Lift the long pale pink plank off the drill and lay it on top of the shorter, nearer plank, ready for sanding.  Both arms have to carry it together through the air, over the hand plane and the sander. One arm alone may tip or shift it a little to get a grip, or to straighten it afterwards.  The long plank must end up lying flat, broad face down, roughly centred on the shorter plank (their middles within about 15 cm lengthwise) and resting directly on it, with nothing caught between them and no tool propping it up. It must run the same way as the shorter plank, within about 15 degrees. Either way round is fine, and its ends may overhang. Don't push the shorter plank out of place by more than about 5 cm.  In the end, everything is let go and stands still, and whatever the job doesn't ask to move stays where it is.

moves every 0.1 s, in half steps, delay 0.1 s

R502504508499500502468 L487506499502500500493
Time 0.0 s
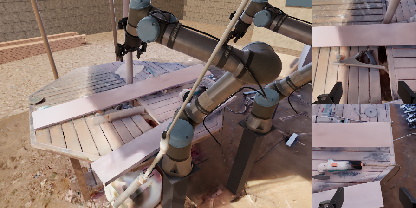C532 R619587576475588542585499553088 L464584485476587543586499551087

R504508516497498503468 L473510498503500497493
R507516527496498507469 L450522496505500497494
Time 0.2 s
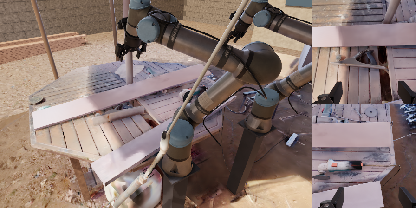C532 R620587577474588541585500553079 L463584485476587544586499551084

R508520531494496508485 L435528495507500494500
R510526541492496510500 L412538493511500495500
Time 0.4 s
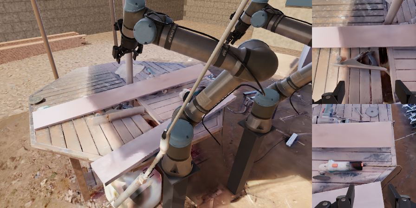C532 R620588579472588539584503554056 L458586485477586545586497551081

R511530547490494511500 L398544494513502493500
R512534559491494515500 L378552491517502492500
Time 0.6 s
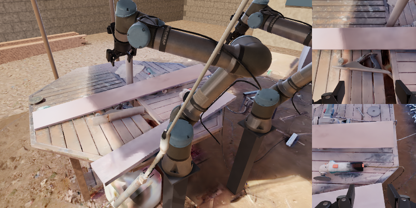C532 R621592584468588536583508555056 L448590484479584549586493550081

R516538564489494515500 L368558491516502490500
R516544572488492517500 L361562489518500489500
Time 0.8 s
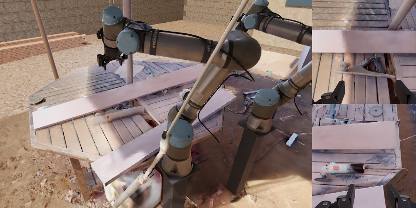C532 R622594588464587533582512556056 L439594484481583552586489549081

R517548576484492520500 L362562491518500489500
R518552582485492522500 L360560491518500489500
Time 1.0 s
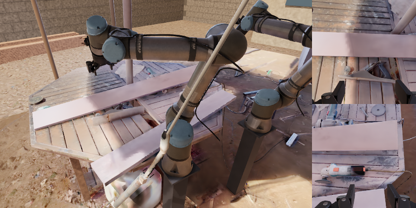C532 R624599596457586527579521558056 L423601482485580558586482548081

R518554584485492522500 L360560491518502489500
R518556584484492520500 L360562493518502489500
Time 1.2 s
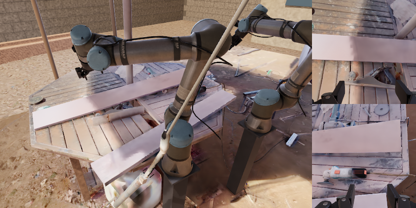C532 R625603602452585523577528558056 L414605482487578562585477547081

R517556584484490520500 L360562491518502489500
R516558583484490520500 L360566493518500489500
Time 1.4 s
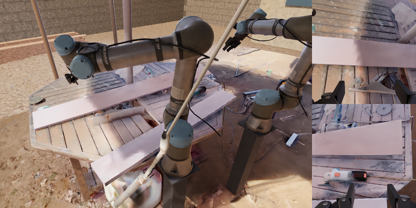C532 R627608609446582517573536558056 L401611481490574566585472545081

R514560583485490522500 L360566491518500489500
R514562581485492522500 L363568494518500489500
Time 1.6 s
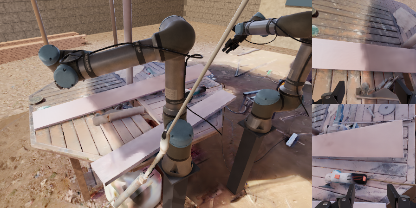C532 R628614617440579511568543559056 L388617481492571570584466543081

R511562580485492522500 L363568494518502489500
R511566578484492520500 L365572496520502489500
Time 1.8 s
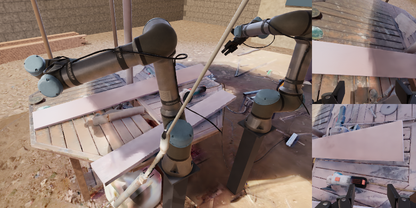C532 R630621626433574505562553558056 L373624480496566575582460540081

R508566576484492520500 L365572494520500489500
R508570574484492520500 L367576495520500489500
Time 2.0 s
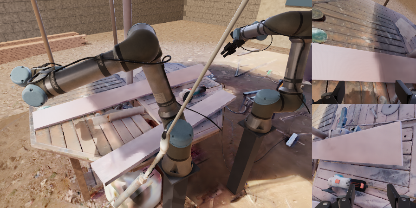C532 R630625631429571501558558557056 L364629480498562578581456538081

R505572573485492522500 L368578497518500489500
R502574567486492520500 L370582499520502489500
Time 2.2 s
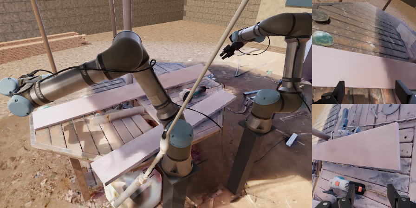C532 R631632638425566495553564555056 L351636479500558582580451535081

R499572562488492519500 L372584498520500489500
R496568550489492515500 L377588501520502489500
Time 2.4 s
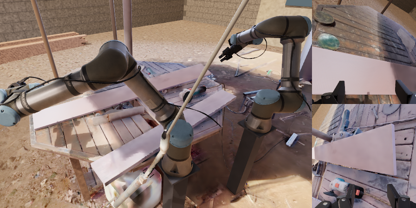C532 R631640645420559489546571553056 L337645479503551586578445530081

R494564545489494515500 L380592505520500489500
R492558535490496511500 L397590509520502489500
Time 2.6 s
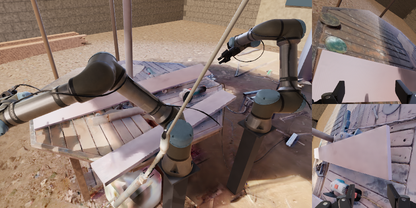C532 R631644649418556486542574552056 L328651480504547588576442528081

R493552531492496510500 L412588511518500489500
R493544522494496508500 L435576514515502492500
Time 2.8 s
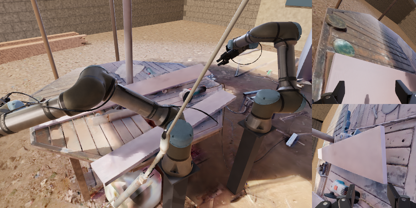C532 R630650652417553484539577550056 L319659480506541591574437524081

R492538516496498507500 L450570514513500493500
R492530510 L472552513509500494500
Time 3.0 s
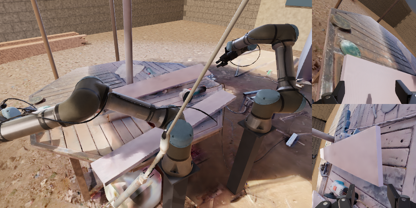C532 R629653654416550482536579549056 L313666482507537593573435521081

R494522508499498504500 L482542511507500494500
R497514505 L494522508
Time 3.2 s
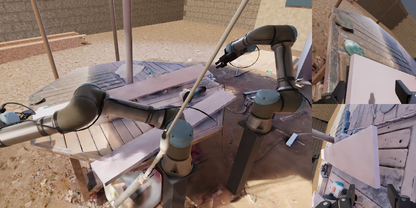C532 R629656654415549481535580549056 L310670483508534594571433519081

R499506502 L497510503
hold
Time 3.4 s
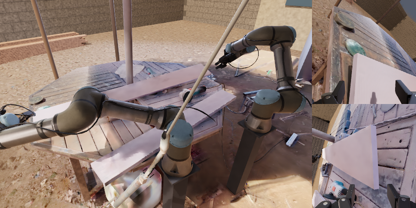C532 R628657655415548480534580549056 L310672483508533594571432518081

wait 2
R487510497 L499506515500500502500
R474518494502500501500 L496510528503500503500
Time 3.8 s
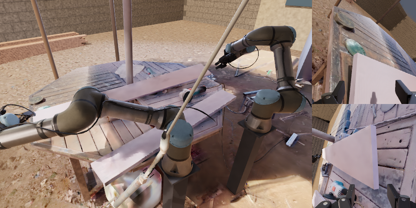C532 R628657655415548481534580549056 L310672483508533594571432518081

R456530488505500503500 L497516548505500505500
R447534486505500505500 L499520556507500502500
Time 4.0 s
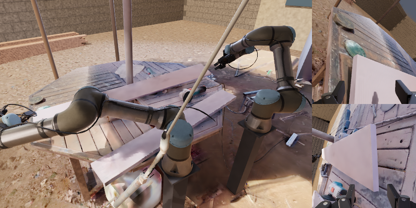C532 R626659654414548481534580550056 L309673486508532594572433517081

R443532485 L502522559
R445528487502500501500 L501524555
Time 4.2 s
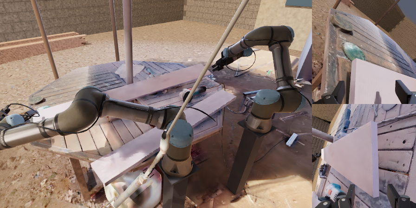C532 R619663653413547482532580551056 L309675493507530595573433516081

R452526489 L503520547
R458524490 L504518540
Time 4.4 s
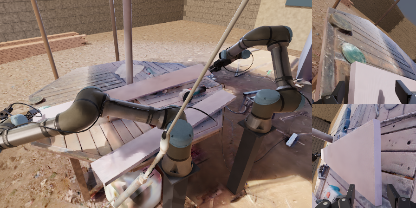C532 R616665652414547482532579552056 L309676496507530595573433516081

R469518493 L503512530
R478514493 L502512524
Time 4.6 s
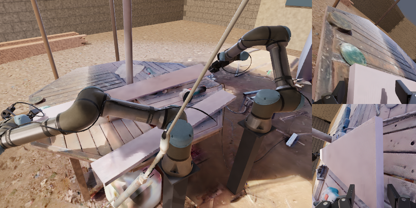C532 R612667651414547482532579552056 L310677500507530595573433516081

R489508497 L501510512
R496504499 L501506506
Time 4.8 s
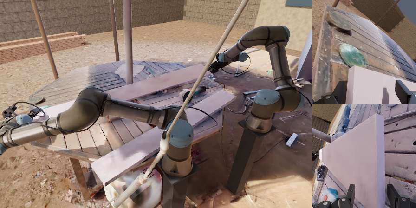C532 R610668651414547482532579552056 L310678502507530595573433516081

L502504501
hold
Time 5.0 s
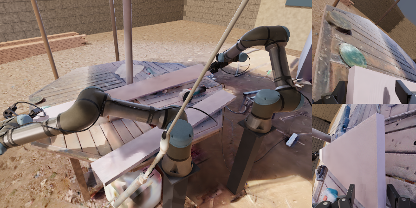C532 R610668651414547482532579552056 L310678502507530595573433516081

hold
hold
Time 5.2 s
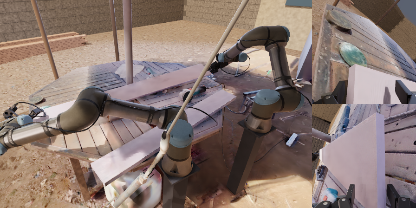C532 R610668651414547482532579552056 L310679502507530595573433516081

hold
R500500500500500500460 L500498500500500502460
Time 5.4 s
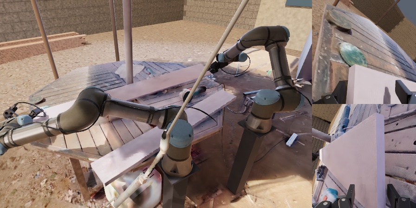C532 R610668651414547482532579552056 L310679502507530595572433516081

R500500500500500500460 L500498500500500502460
R500500500500500500460 L500500500500500502460
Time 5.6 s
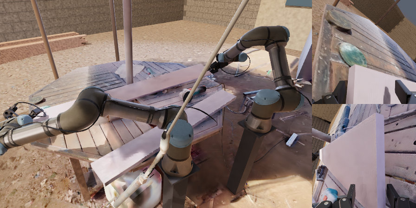C532 R611668651414547482532579552039 L310679502507530595573433515065

R498500500500500500462 L500500500500500500460
R500500500 L500500500
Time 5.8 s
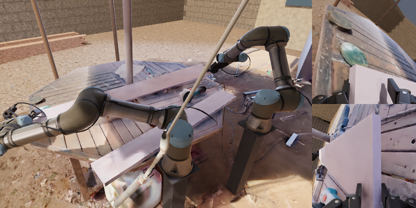C532 R611669651414547482533579551033 L309679502507530595573433516059

R500500500 L500500500
R500500500 L494500501
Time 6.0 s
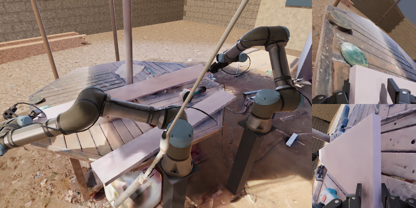C532 R611669651414547482533579552033 L310679501507530595573433516059

R500498500500500500514 L496500501500500500514
hold
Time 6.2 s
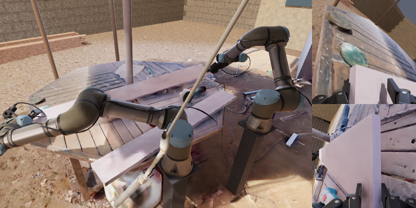C532 R611669651414547482533579551033 L309679502507530595573433515059

hold
R500498500500500500495 L498500499500500500496
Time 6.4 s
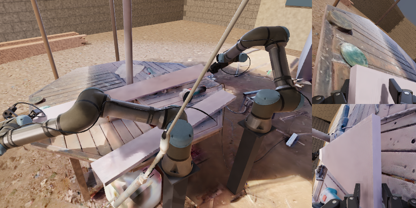C532 R611669651414547482533579551042 L309679502507530595573433515068

R500498500500500500486 L498500499500500500486
R500498500500500500487 L500502498500500500487
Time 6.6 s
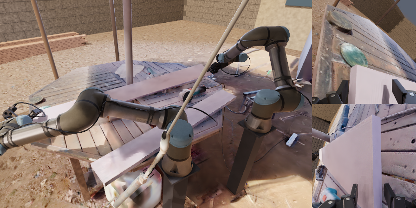C532 R611669651414547482533579551040 L309679502507530595573433515066

L502506500
L500504500
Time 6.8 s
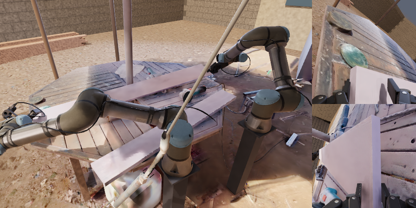C532 R611669651414547482533579551033 L309679501507530595573433515060

hold
hold
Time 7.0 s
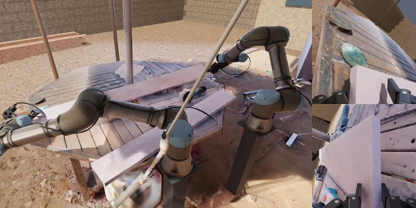C532 R611669651414547482533579551033 L309679501507530595573433515060

hold
hold
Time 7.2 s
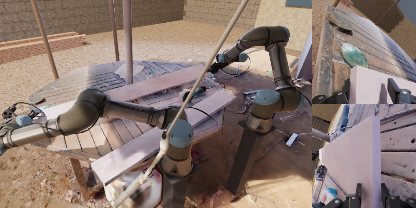C532 R611669651414547482533579551033 L309679501507530595573433515060

R500492500500500500468 L502494500500500500460
R500486500500500500468 L502486500500500500460
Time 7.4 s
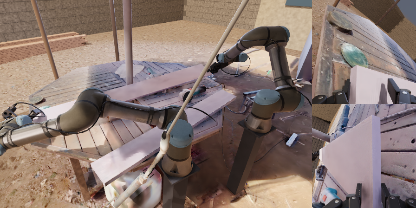C532 R611669651414547482533579551032 L309679501507530595573433515059

R500474500498500499468 L500470500498500500460
R499464502 L499452502498500500460
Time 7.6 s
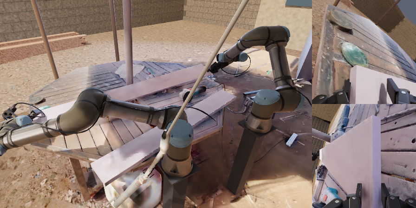C532 R611668650414547482533580551032 L309679501507530595572433516058

R499456502493500498490 L497430505494500499460
R499454502491500498490 L497420505492500500490
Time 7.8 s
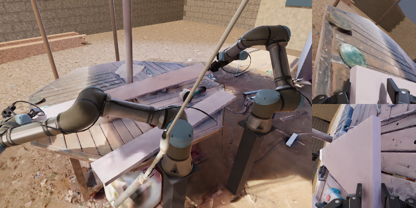C532 R611665650414547481533580550032 L309676501508531595572432517058

R498456500489500497490 L497414505487500499490
R500460498489500497490 L499418502487500499490
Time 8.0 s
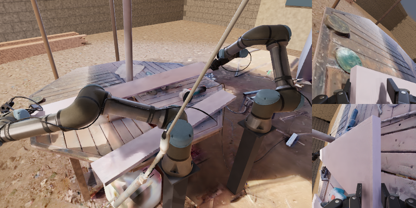C532 R611661651414548479534582547032 L309670501508534594571432519058

R500472500493500498490 L497440505492502500490
R498484500 L499460504
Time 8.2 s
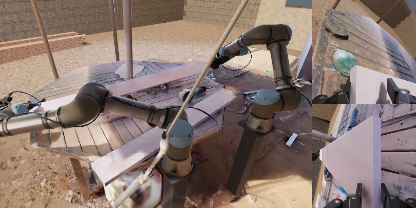C532 R612657650415548477535583543032 L309663501509539592570432522058

R498494500 L497478505
R498494500500500500490 L499486504499500502490
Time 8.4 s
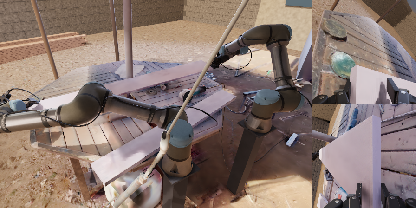C532 R612657650415548478535583543032 L309662501509539592570432522057

R498494500 L499482504
R498494500498500500490 L499484504
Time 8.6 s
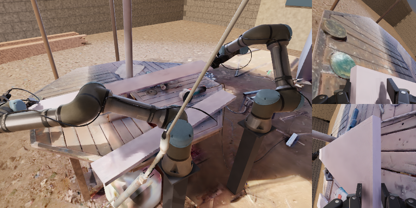C532 R612657650415548477535583543032 L309662501509539591570433522057

R498492500 L499478504
R498494500 L499478504498500500490
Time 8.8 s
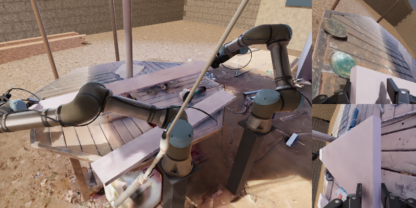C532 R612656650415548477535583543032 L309662501509540591570433522057

R498494500498500500490 L499478504
R499494502 L499478504
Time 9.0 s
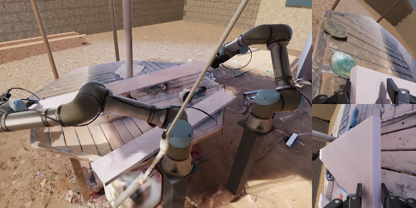C532 R612656650415548477535583542032 L309661501509540591570432523057

R499494502 L499478506
R498496500 L499478506
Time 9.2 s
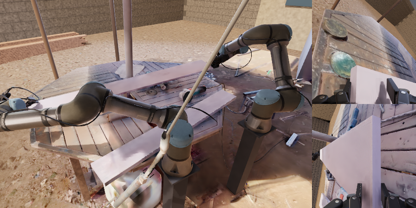C532 R612656650415548477535584542032 L309661501509540591570432523057

R498496500 L499478504
R498496500 L501478504
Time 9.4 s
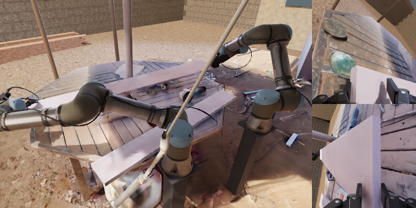C532 R612656650415548477535584542032 L309660501509540591570432523057

L501480504
R498496500 L501482504
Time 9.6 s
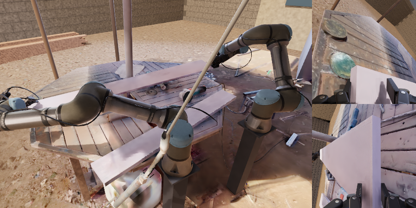C532 R612656650415548477535584542032 L309660501509541591570432523057

R498496500 L499486506
R498496500 L499486506
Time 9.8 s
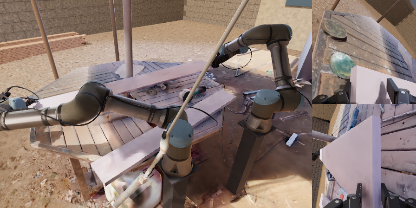C532 R612656650415548476535584542032 L309660501509541591570432523057

R498496500 L499486506
R498496500 L499486504
R498496500 L499486504
R498496500 L499486504
R498496500 L499488504
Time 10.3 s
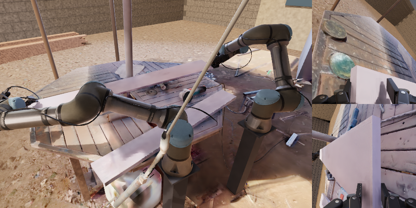C532 R612656650415548476535584541032 L309659501509541591570432523057

R498496500 L499488504
R498496500 L499488504
R498496500 L501490504
R498496500 L501490504
R506496492498500499490 L509488496496500501490
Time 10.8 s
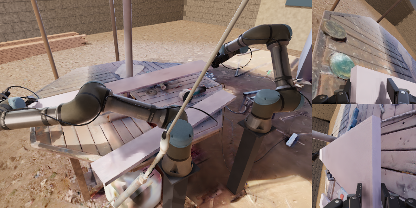C532 R612656650415547476535584541032 L309659501509541591570432523057

R514496482495500497490 L515480486
R529496466493500496490 L528476472492500500490
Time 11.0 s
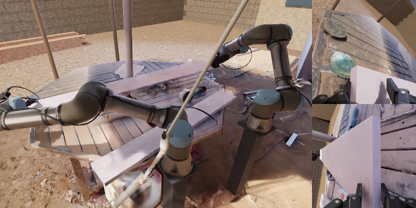C532 R613655649416548476536584540032 L310659500509542590569432525057

R535496458491500498490 L535472465492502500490
R546496445491500496490 L548472451489502498490
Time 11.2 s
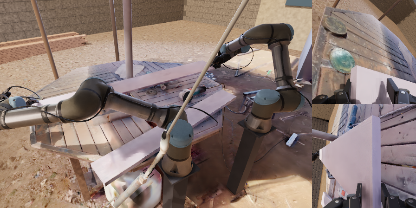C532 R616655645416548475537585538032 L313658496509544589569432526057

R553496438491500496490 L554472442491500498490
R564496425491500496490 L565478429491500498490
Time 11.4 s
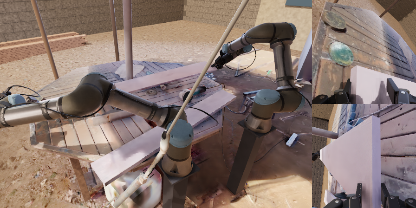C532 R620655642417548474538585536032 L317657492510547588568433528057

R569498419493500498490 L572480425494500499490
R574498414496500499490 L577486417494500499490
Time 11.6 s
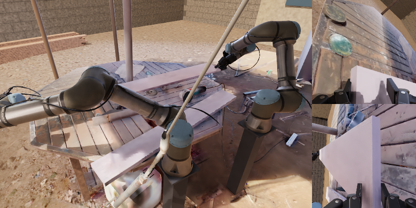C532 R626655635417549472539586533032 L323656486511549587568432530057

R575498412496500499490 L579488417
R575498412 L577488417496500499490
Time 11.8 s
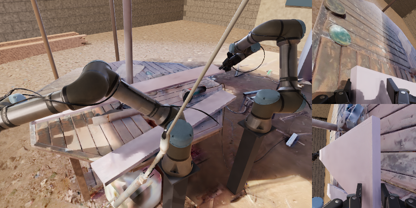C532 R633655627417549472540586532032 L330656478511550586567433531057

R575498412495500497490 L579488417
R575500412 L579490417496502499490
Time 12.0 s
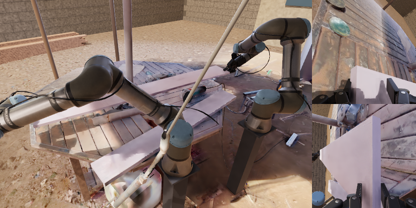C532 R640655619418549471540586531032 L337656470511551585567433532057

R577500411495500497490 L578490415
R577500411496500499490 L576492416496500499490
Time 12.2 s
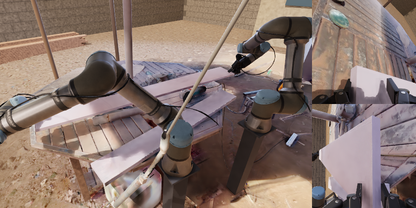C532 R647655611418549471541586530032 L344656462512552585566433532057

R576500414494500499490 L576492416496500499490
R576500416496500499490 L575492418
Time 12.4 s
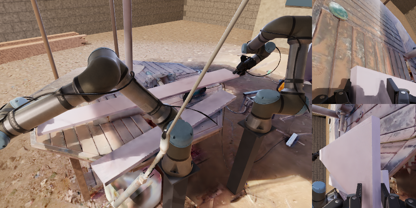C532 R654655603418549470541586529032 L351656454512553584566433533057

R574502416495500497490 L573492418496500499490
R568506424 L567498422
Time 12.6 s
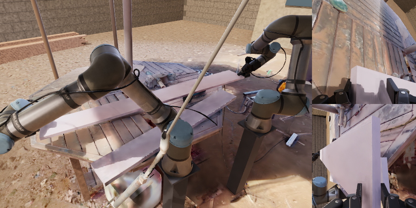C532 R662655594419549469542587527032 L360656444513554583565432534057

R562512433496498499490 L562504425496500499490
R547522449 L552516436
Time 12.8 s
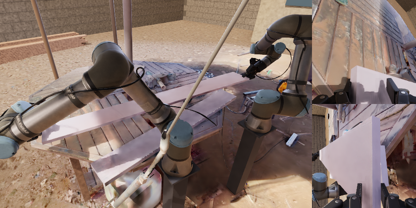C532 R667655589419549468542587527032 L364657439513555583565432535057

R539530459 L544522444496498501490
R527542475498498499490 L534532453
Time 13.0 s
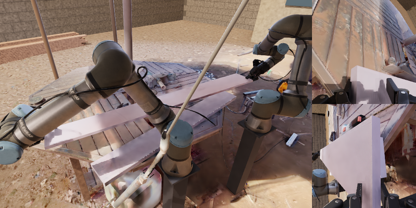C532 R671657584419549468542587526031 L369659433513555582564432535057

R521548485 L529536458
R508554498498496499490 L523544459500496502490
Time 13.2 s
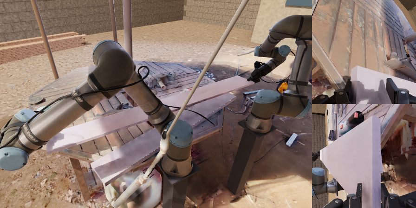C532 R673660582419549467542587526032 L372662429512556582564433536056

R503560505500496500490 L523552459
R499556513500494500490 L529552450500492502490
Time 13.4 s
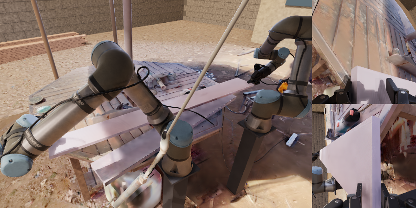C532 R674665582420549466542587526032 L375666425512556582564433537056

R498552517500492500490 L535546442499492502490
R497538519498490500490 L541534432499490502490
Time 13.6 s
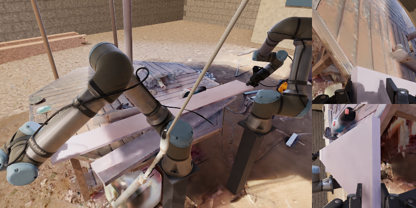C532 R674670584421550465542587527032 L378672421510556582563433538056

R497530519498490500490 L541522432499492502490
R496520517500492500490 L543512432500492502490
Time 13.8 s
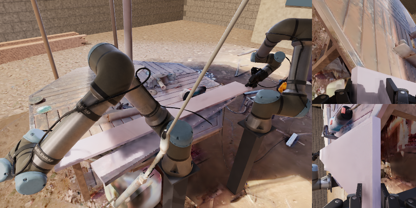C532 R674673586422549462541587528031 L382675415507556582562433540055

R494518518500492500490 L543508432500492502490
R494512518500492500490 L544502434500490502490
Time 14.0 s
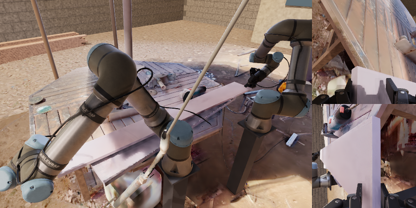C532 R673675587423549460540587529031 L386677409505556583561433542055

R494510518498490500490 L546502435498490500490
R494508516498492500490 L544500438498490500490
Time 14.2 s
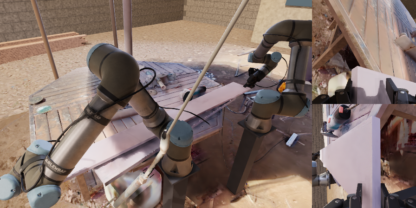C532 R673676589424549458539587531031 L390678403503556583560433543055

R492508516500490500490 L544500438498492500490
R491508515500492500490 L543500440500492502490
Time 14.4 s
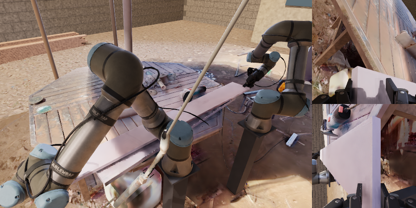C532 R672676591425549456538587532031 L395678396500556583558433546055

R493508514500492500490 L542500442500494502490
R495508512498494500490 L536500452500494502490
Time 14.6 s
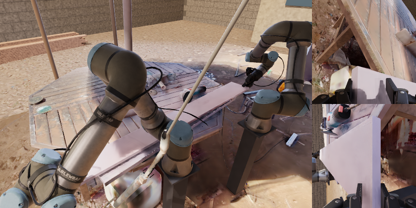C532 R671677592426550454538587533031 L399679392499556583557433547055

R494508510 L529500458499494502490
R495512505500496500490 L520504471
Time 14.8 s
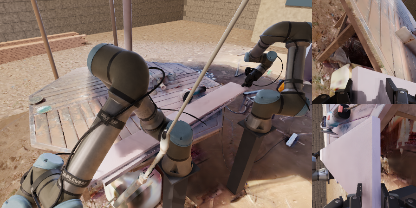C532 R670677594427549453537587533031 L402679388497556583557432547054

R497516503 L513508478
R499514502 L506508490
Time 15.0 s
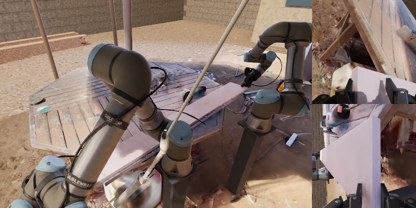C532 R670678594427549452537587534031 L404680385496556583556433549054

R500512500 L503508495
R500508500 L500504498
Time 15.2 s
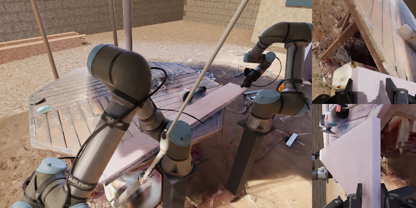C532 R670679594428550452537587534031 L404681384496556583556433549054

R500508498 L500504498
R500508498 L498504499
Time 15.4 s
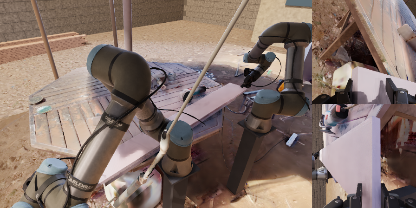C532 R670680594428550452537587534031 L405681384496556583556433549054

R501508498 L498504499
R501510498 L498504499
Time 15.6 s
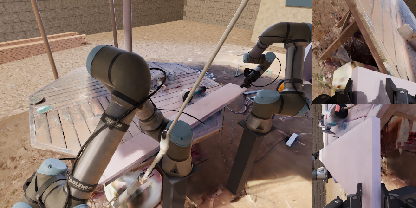C532 R670680594428550452537587534031 L405682384496556583556433549054

R501508498 L498504500
R501508498
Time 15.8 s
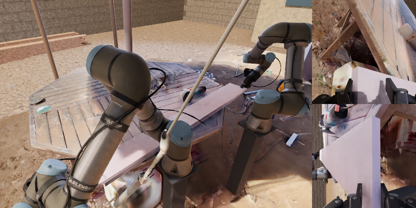C532 R670681594428550452537587534031 L404682384496556583556433549054

R501506498
R500500500 L500500500
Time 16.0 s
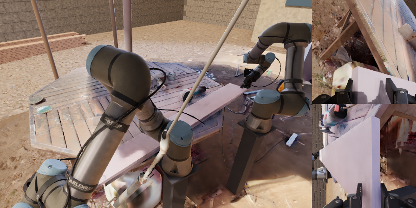C532 R670681595428550452537586534031 L405682384496556583556433548054

R500500500
hold
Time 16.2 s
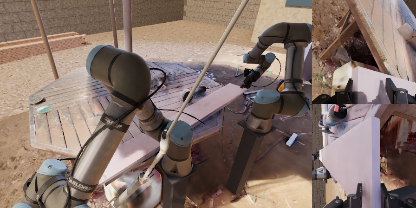C532 R670681595428550452537587534031 L405682384496556583556433548054

L501490496
L504482493
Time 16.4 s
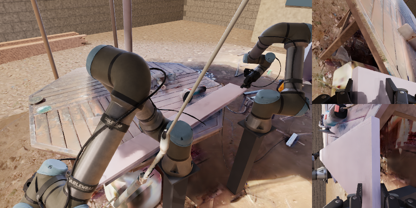C532 R670680595428550452537587534031 L405682384495556583556433549054

L504472493
L501478496
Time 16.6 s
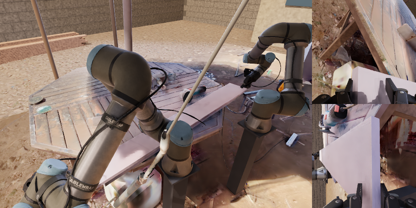C532 R670680595428550452537587534031 L405681383495556583556433549054

L500486498
L500494498
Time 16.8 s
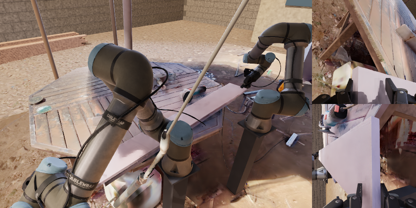C532 R670681595428550452537587534031 L405679383495556583556433549054

L500494498
L498496500
L498496500
R501504498 L496500501
R501504496 L496506501500500498490
R501504496502500500490 L495510503
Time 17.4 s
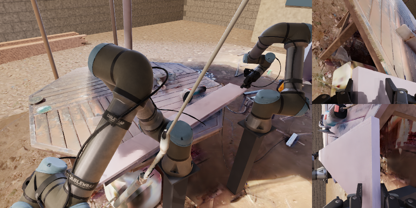C532 R670681595428549452537587534031 L405679383496556583556433549053

R501504496 L495512503
R503504495 L495510503
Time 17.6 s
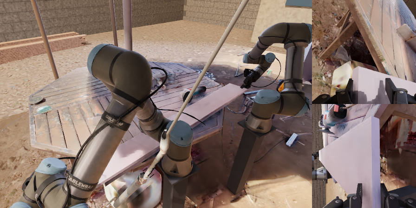C532 R670681595428550452537586534031 L405680383496556582556433549053

R503504495500500498490 L497508503
R503506495 L496506501
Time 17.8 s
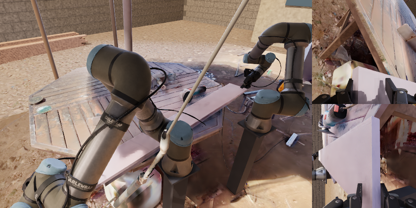C532 R670681595427550453537586535031 L405681384496556582556433549053

R502506493 L496504501500502500490
R502506493 L496504501
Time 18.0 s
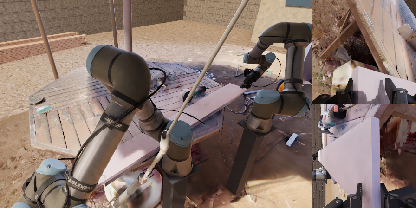C532 R670681595427550453537586535031 L405682384496556583556433549053

R503506495
R503506495
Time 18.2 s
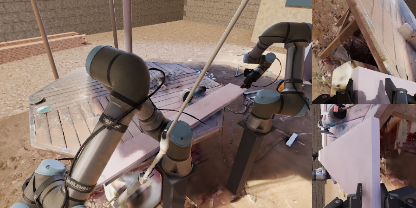C532 R670681594428550453537586535031 L404682384497556583556432548053

R503506495
R503506495
R503506495
R503506495
R503506495
R503506495498500500530 L500500500500500500524
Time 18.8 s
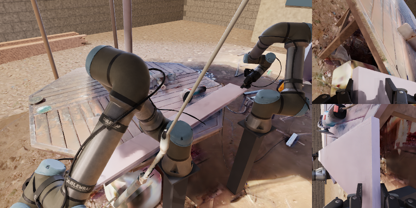C532 R670681594428550453537586535031 L404682384497556583556432548053

R503506495498500500530 L500500498500500500524
R501506496500500500530 L500500498500500500524
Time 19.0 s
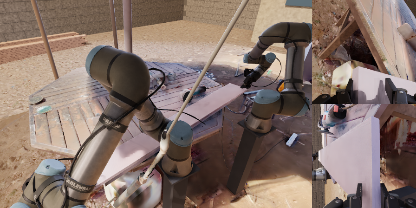C532 R670681594427550453537586534035 L404682384497556583556433548056

R501504496500500498522 L500500500500498500518
R501504496500500498510 L500500502502498500506
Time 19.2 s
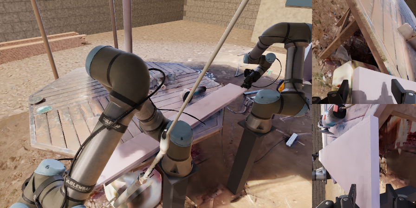C532 R670682594427550453537586534061 L404682384497556582556433548077

R502500500
hold
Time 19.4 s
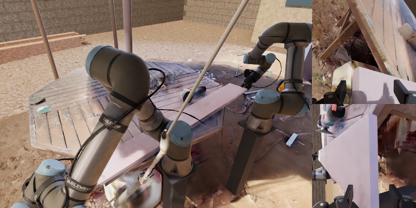C532 R670682594428550453538586534061 L404682384497556583556432548077

hold
hold
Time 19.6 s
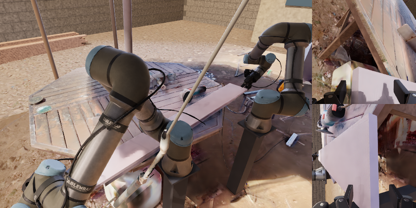C532 R670682594428550453538586534061 L404682384496556583556432548077

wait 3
R505494505 L502494491
R513490509 L502490483
R527480518 L503478468
R536476522 L501470461
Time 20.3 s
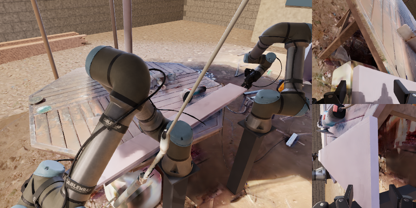C532 R672680595428551453538586534061 L404681382496556583556432548077

R544462526 L502452450
R546450528 L501440446
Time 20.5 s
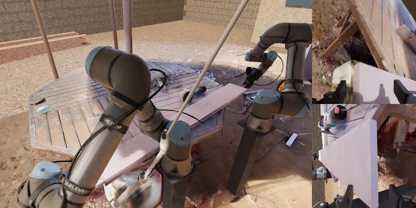C532 R676676598428551453538586534061 L405677377496555583556432548077

R541434525 L501424452
R534426521 L501418461
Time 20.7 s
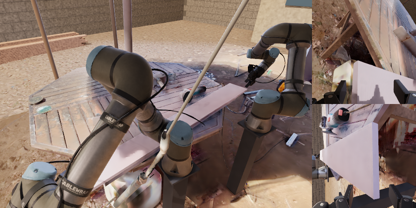C532 R680671601428551453538586534061 L405671372496555583556432548077

R519426512 L501420477
R512430507 L501428487
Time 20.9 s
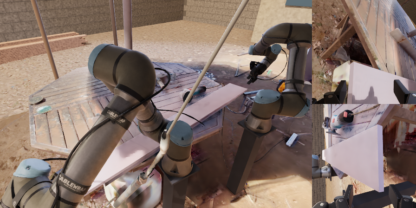C532 R682665602428550453538586534061 L405665370496555583556432548077

R504446501 L500444498
R502458500 L500454498
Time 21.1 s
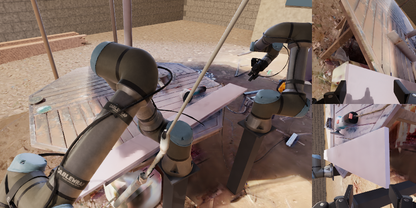C532 R683659602428551453538586534061 L405659369496555583556432548077

R500478500 L500476500
R500490500 L500488500
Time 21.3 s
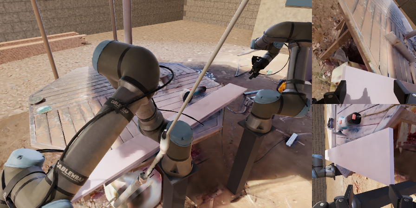C532 R683656602428551453538586534061 L405655369496556583556432548077

hold
hold
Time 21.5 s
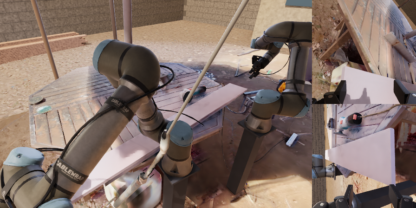C532 R683655602428551453538586534061 L405655369496556583556432548077

hold
hold
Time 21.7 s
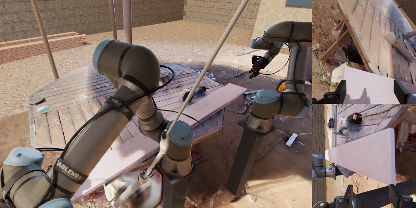C532 R683655602428551453538586534061 L405655369496556583556432548077

hold
hold
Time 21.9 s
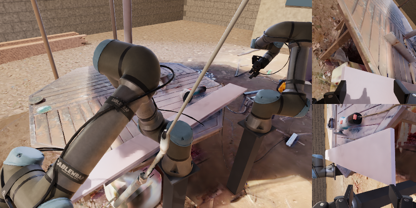C532 R683655602428551453538586534061 L405655369496556583556432548077

hold
hold
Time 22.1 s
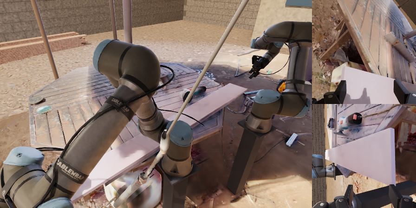C532 R683655602428551453538586534061 L405655369496556583556432548077

hold
hold
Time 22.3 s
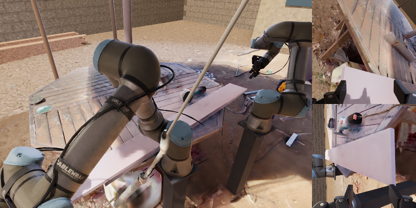C532 R683655602428551453538586534061 L405655369496556583556432548077

hold
hold
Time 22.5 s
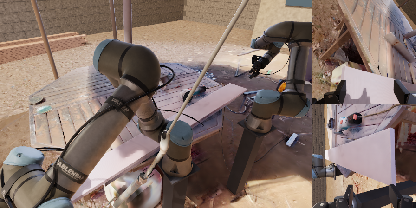C532 R683655602428551453538586534061 L405655369496556583556432548077

done
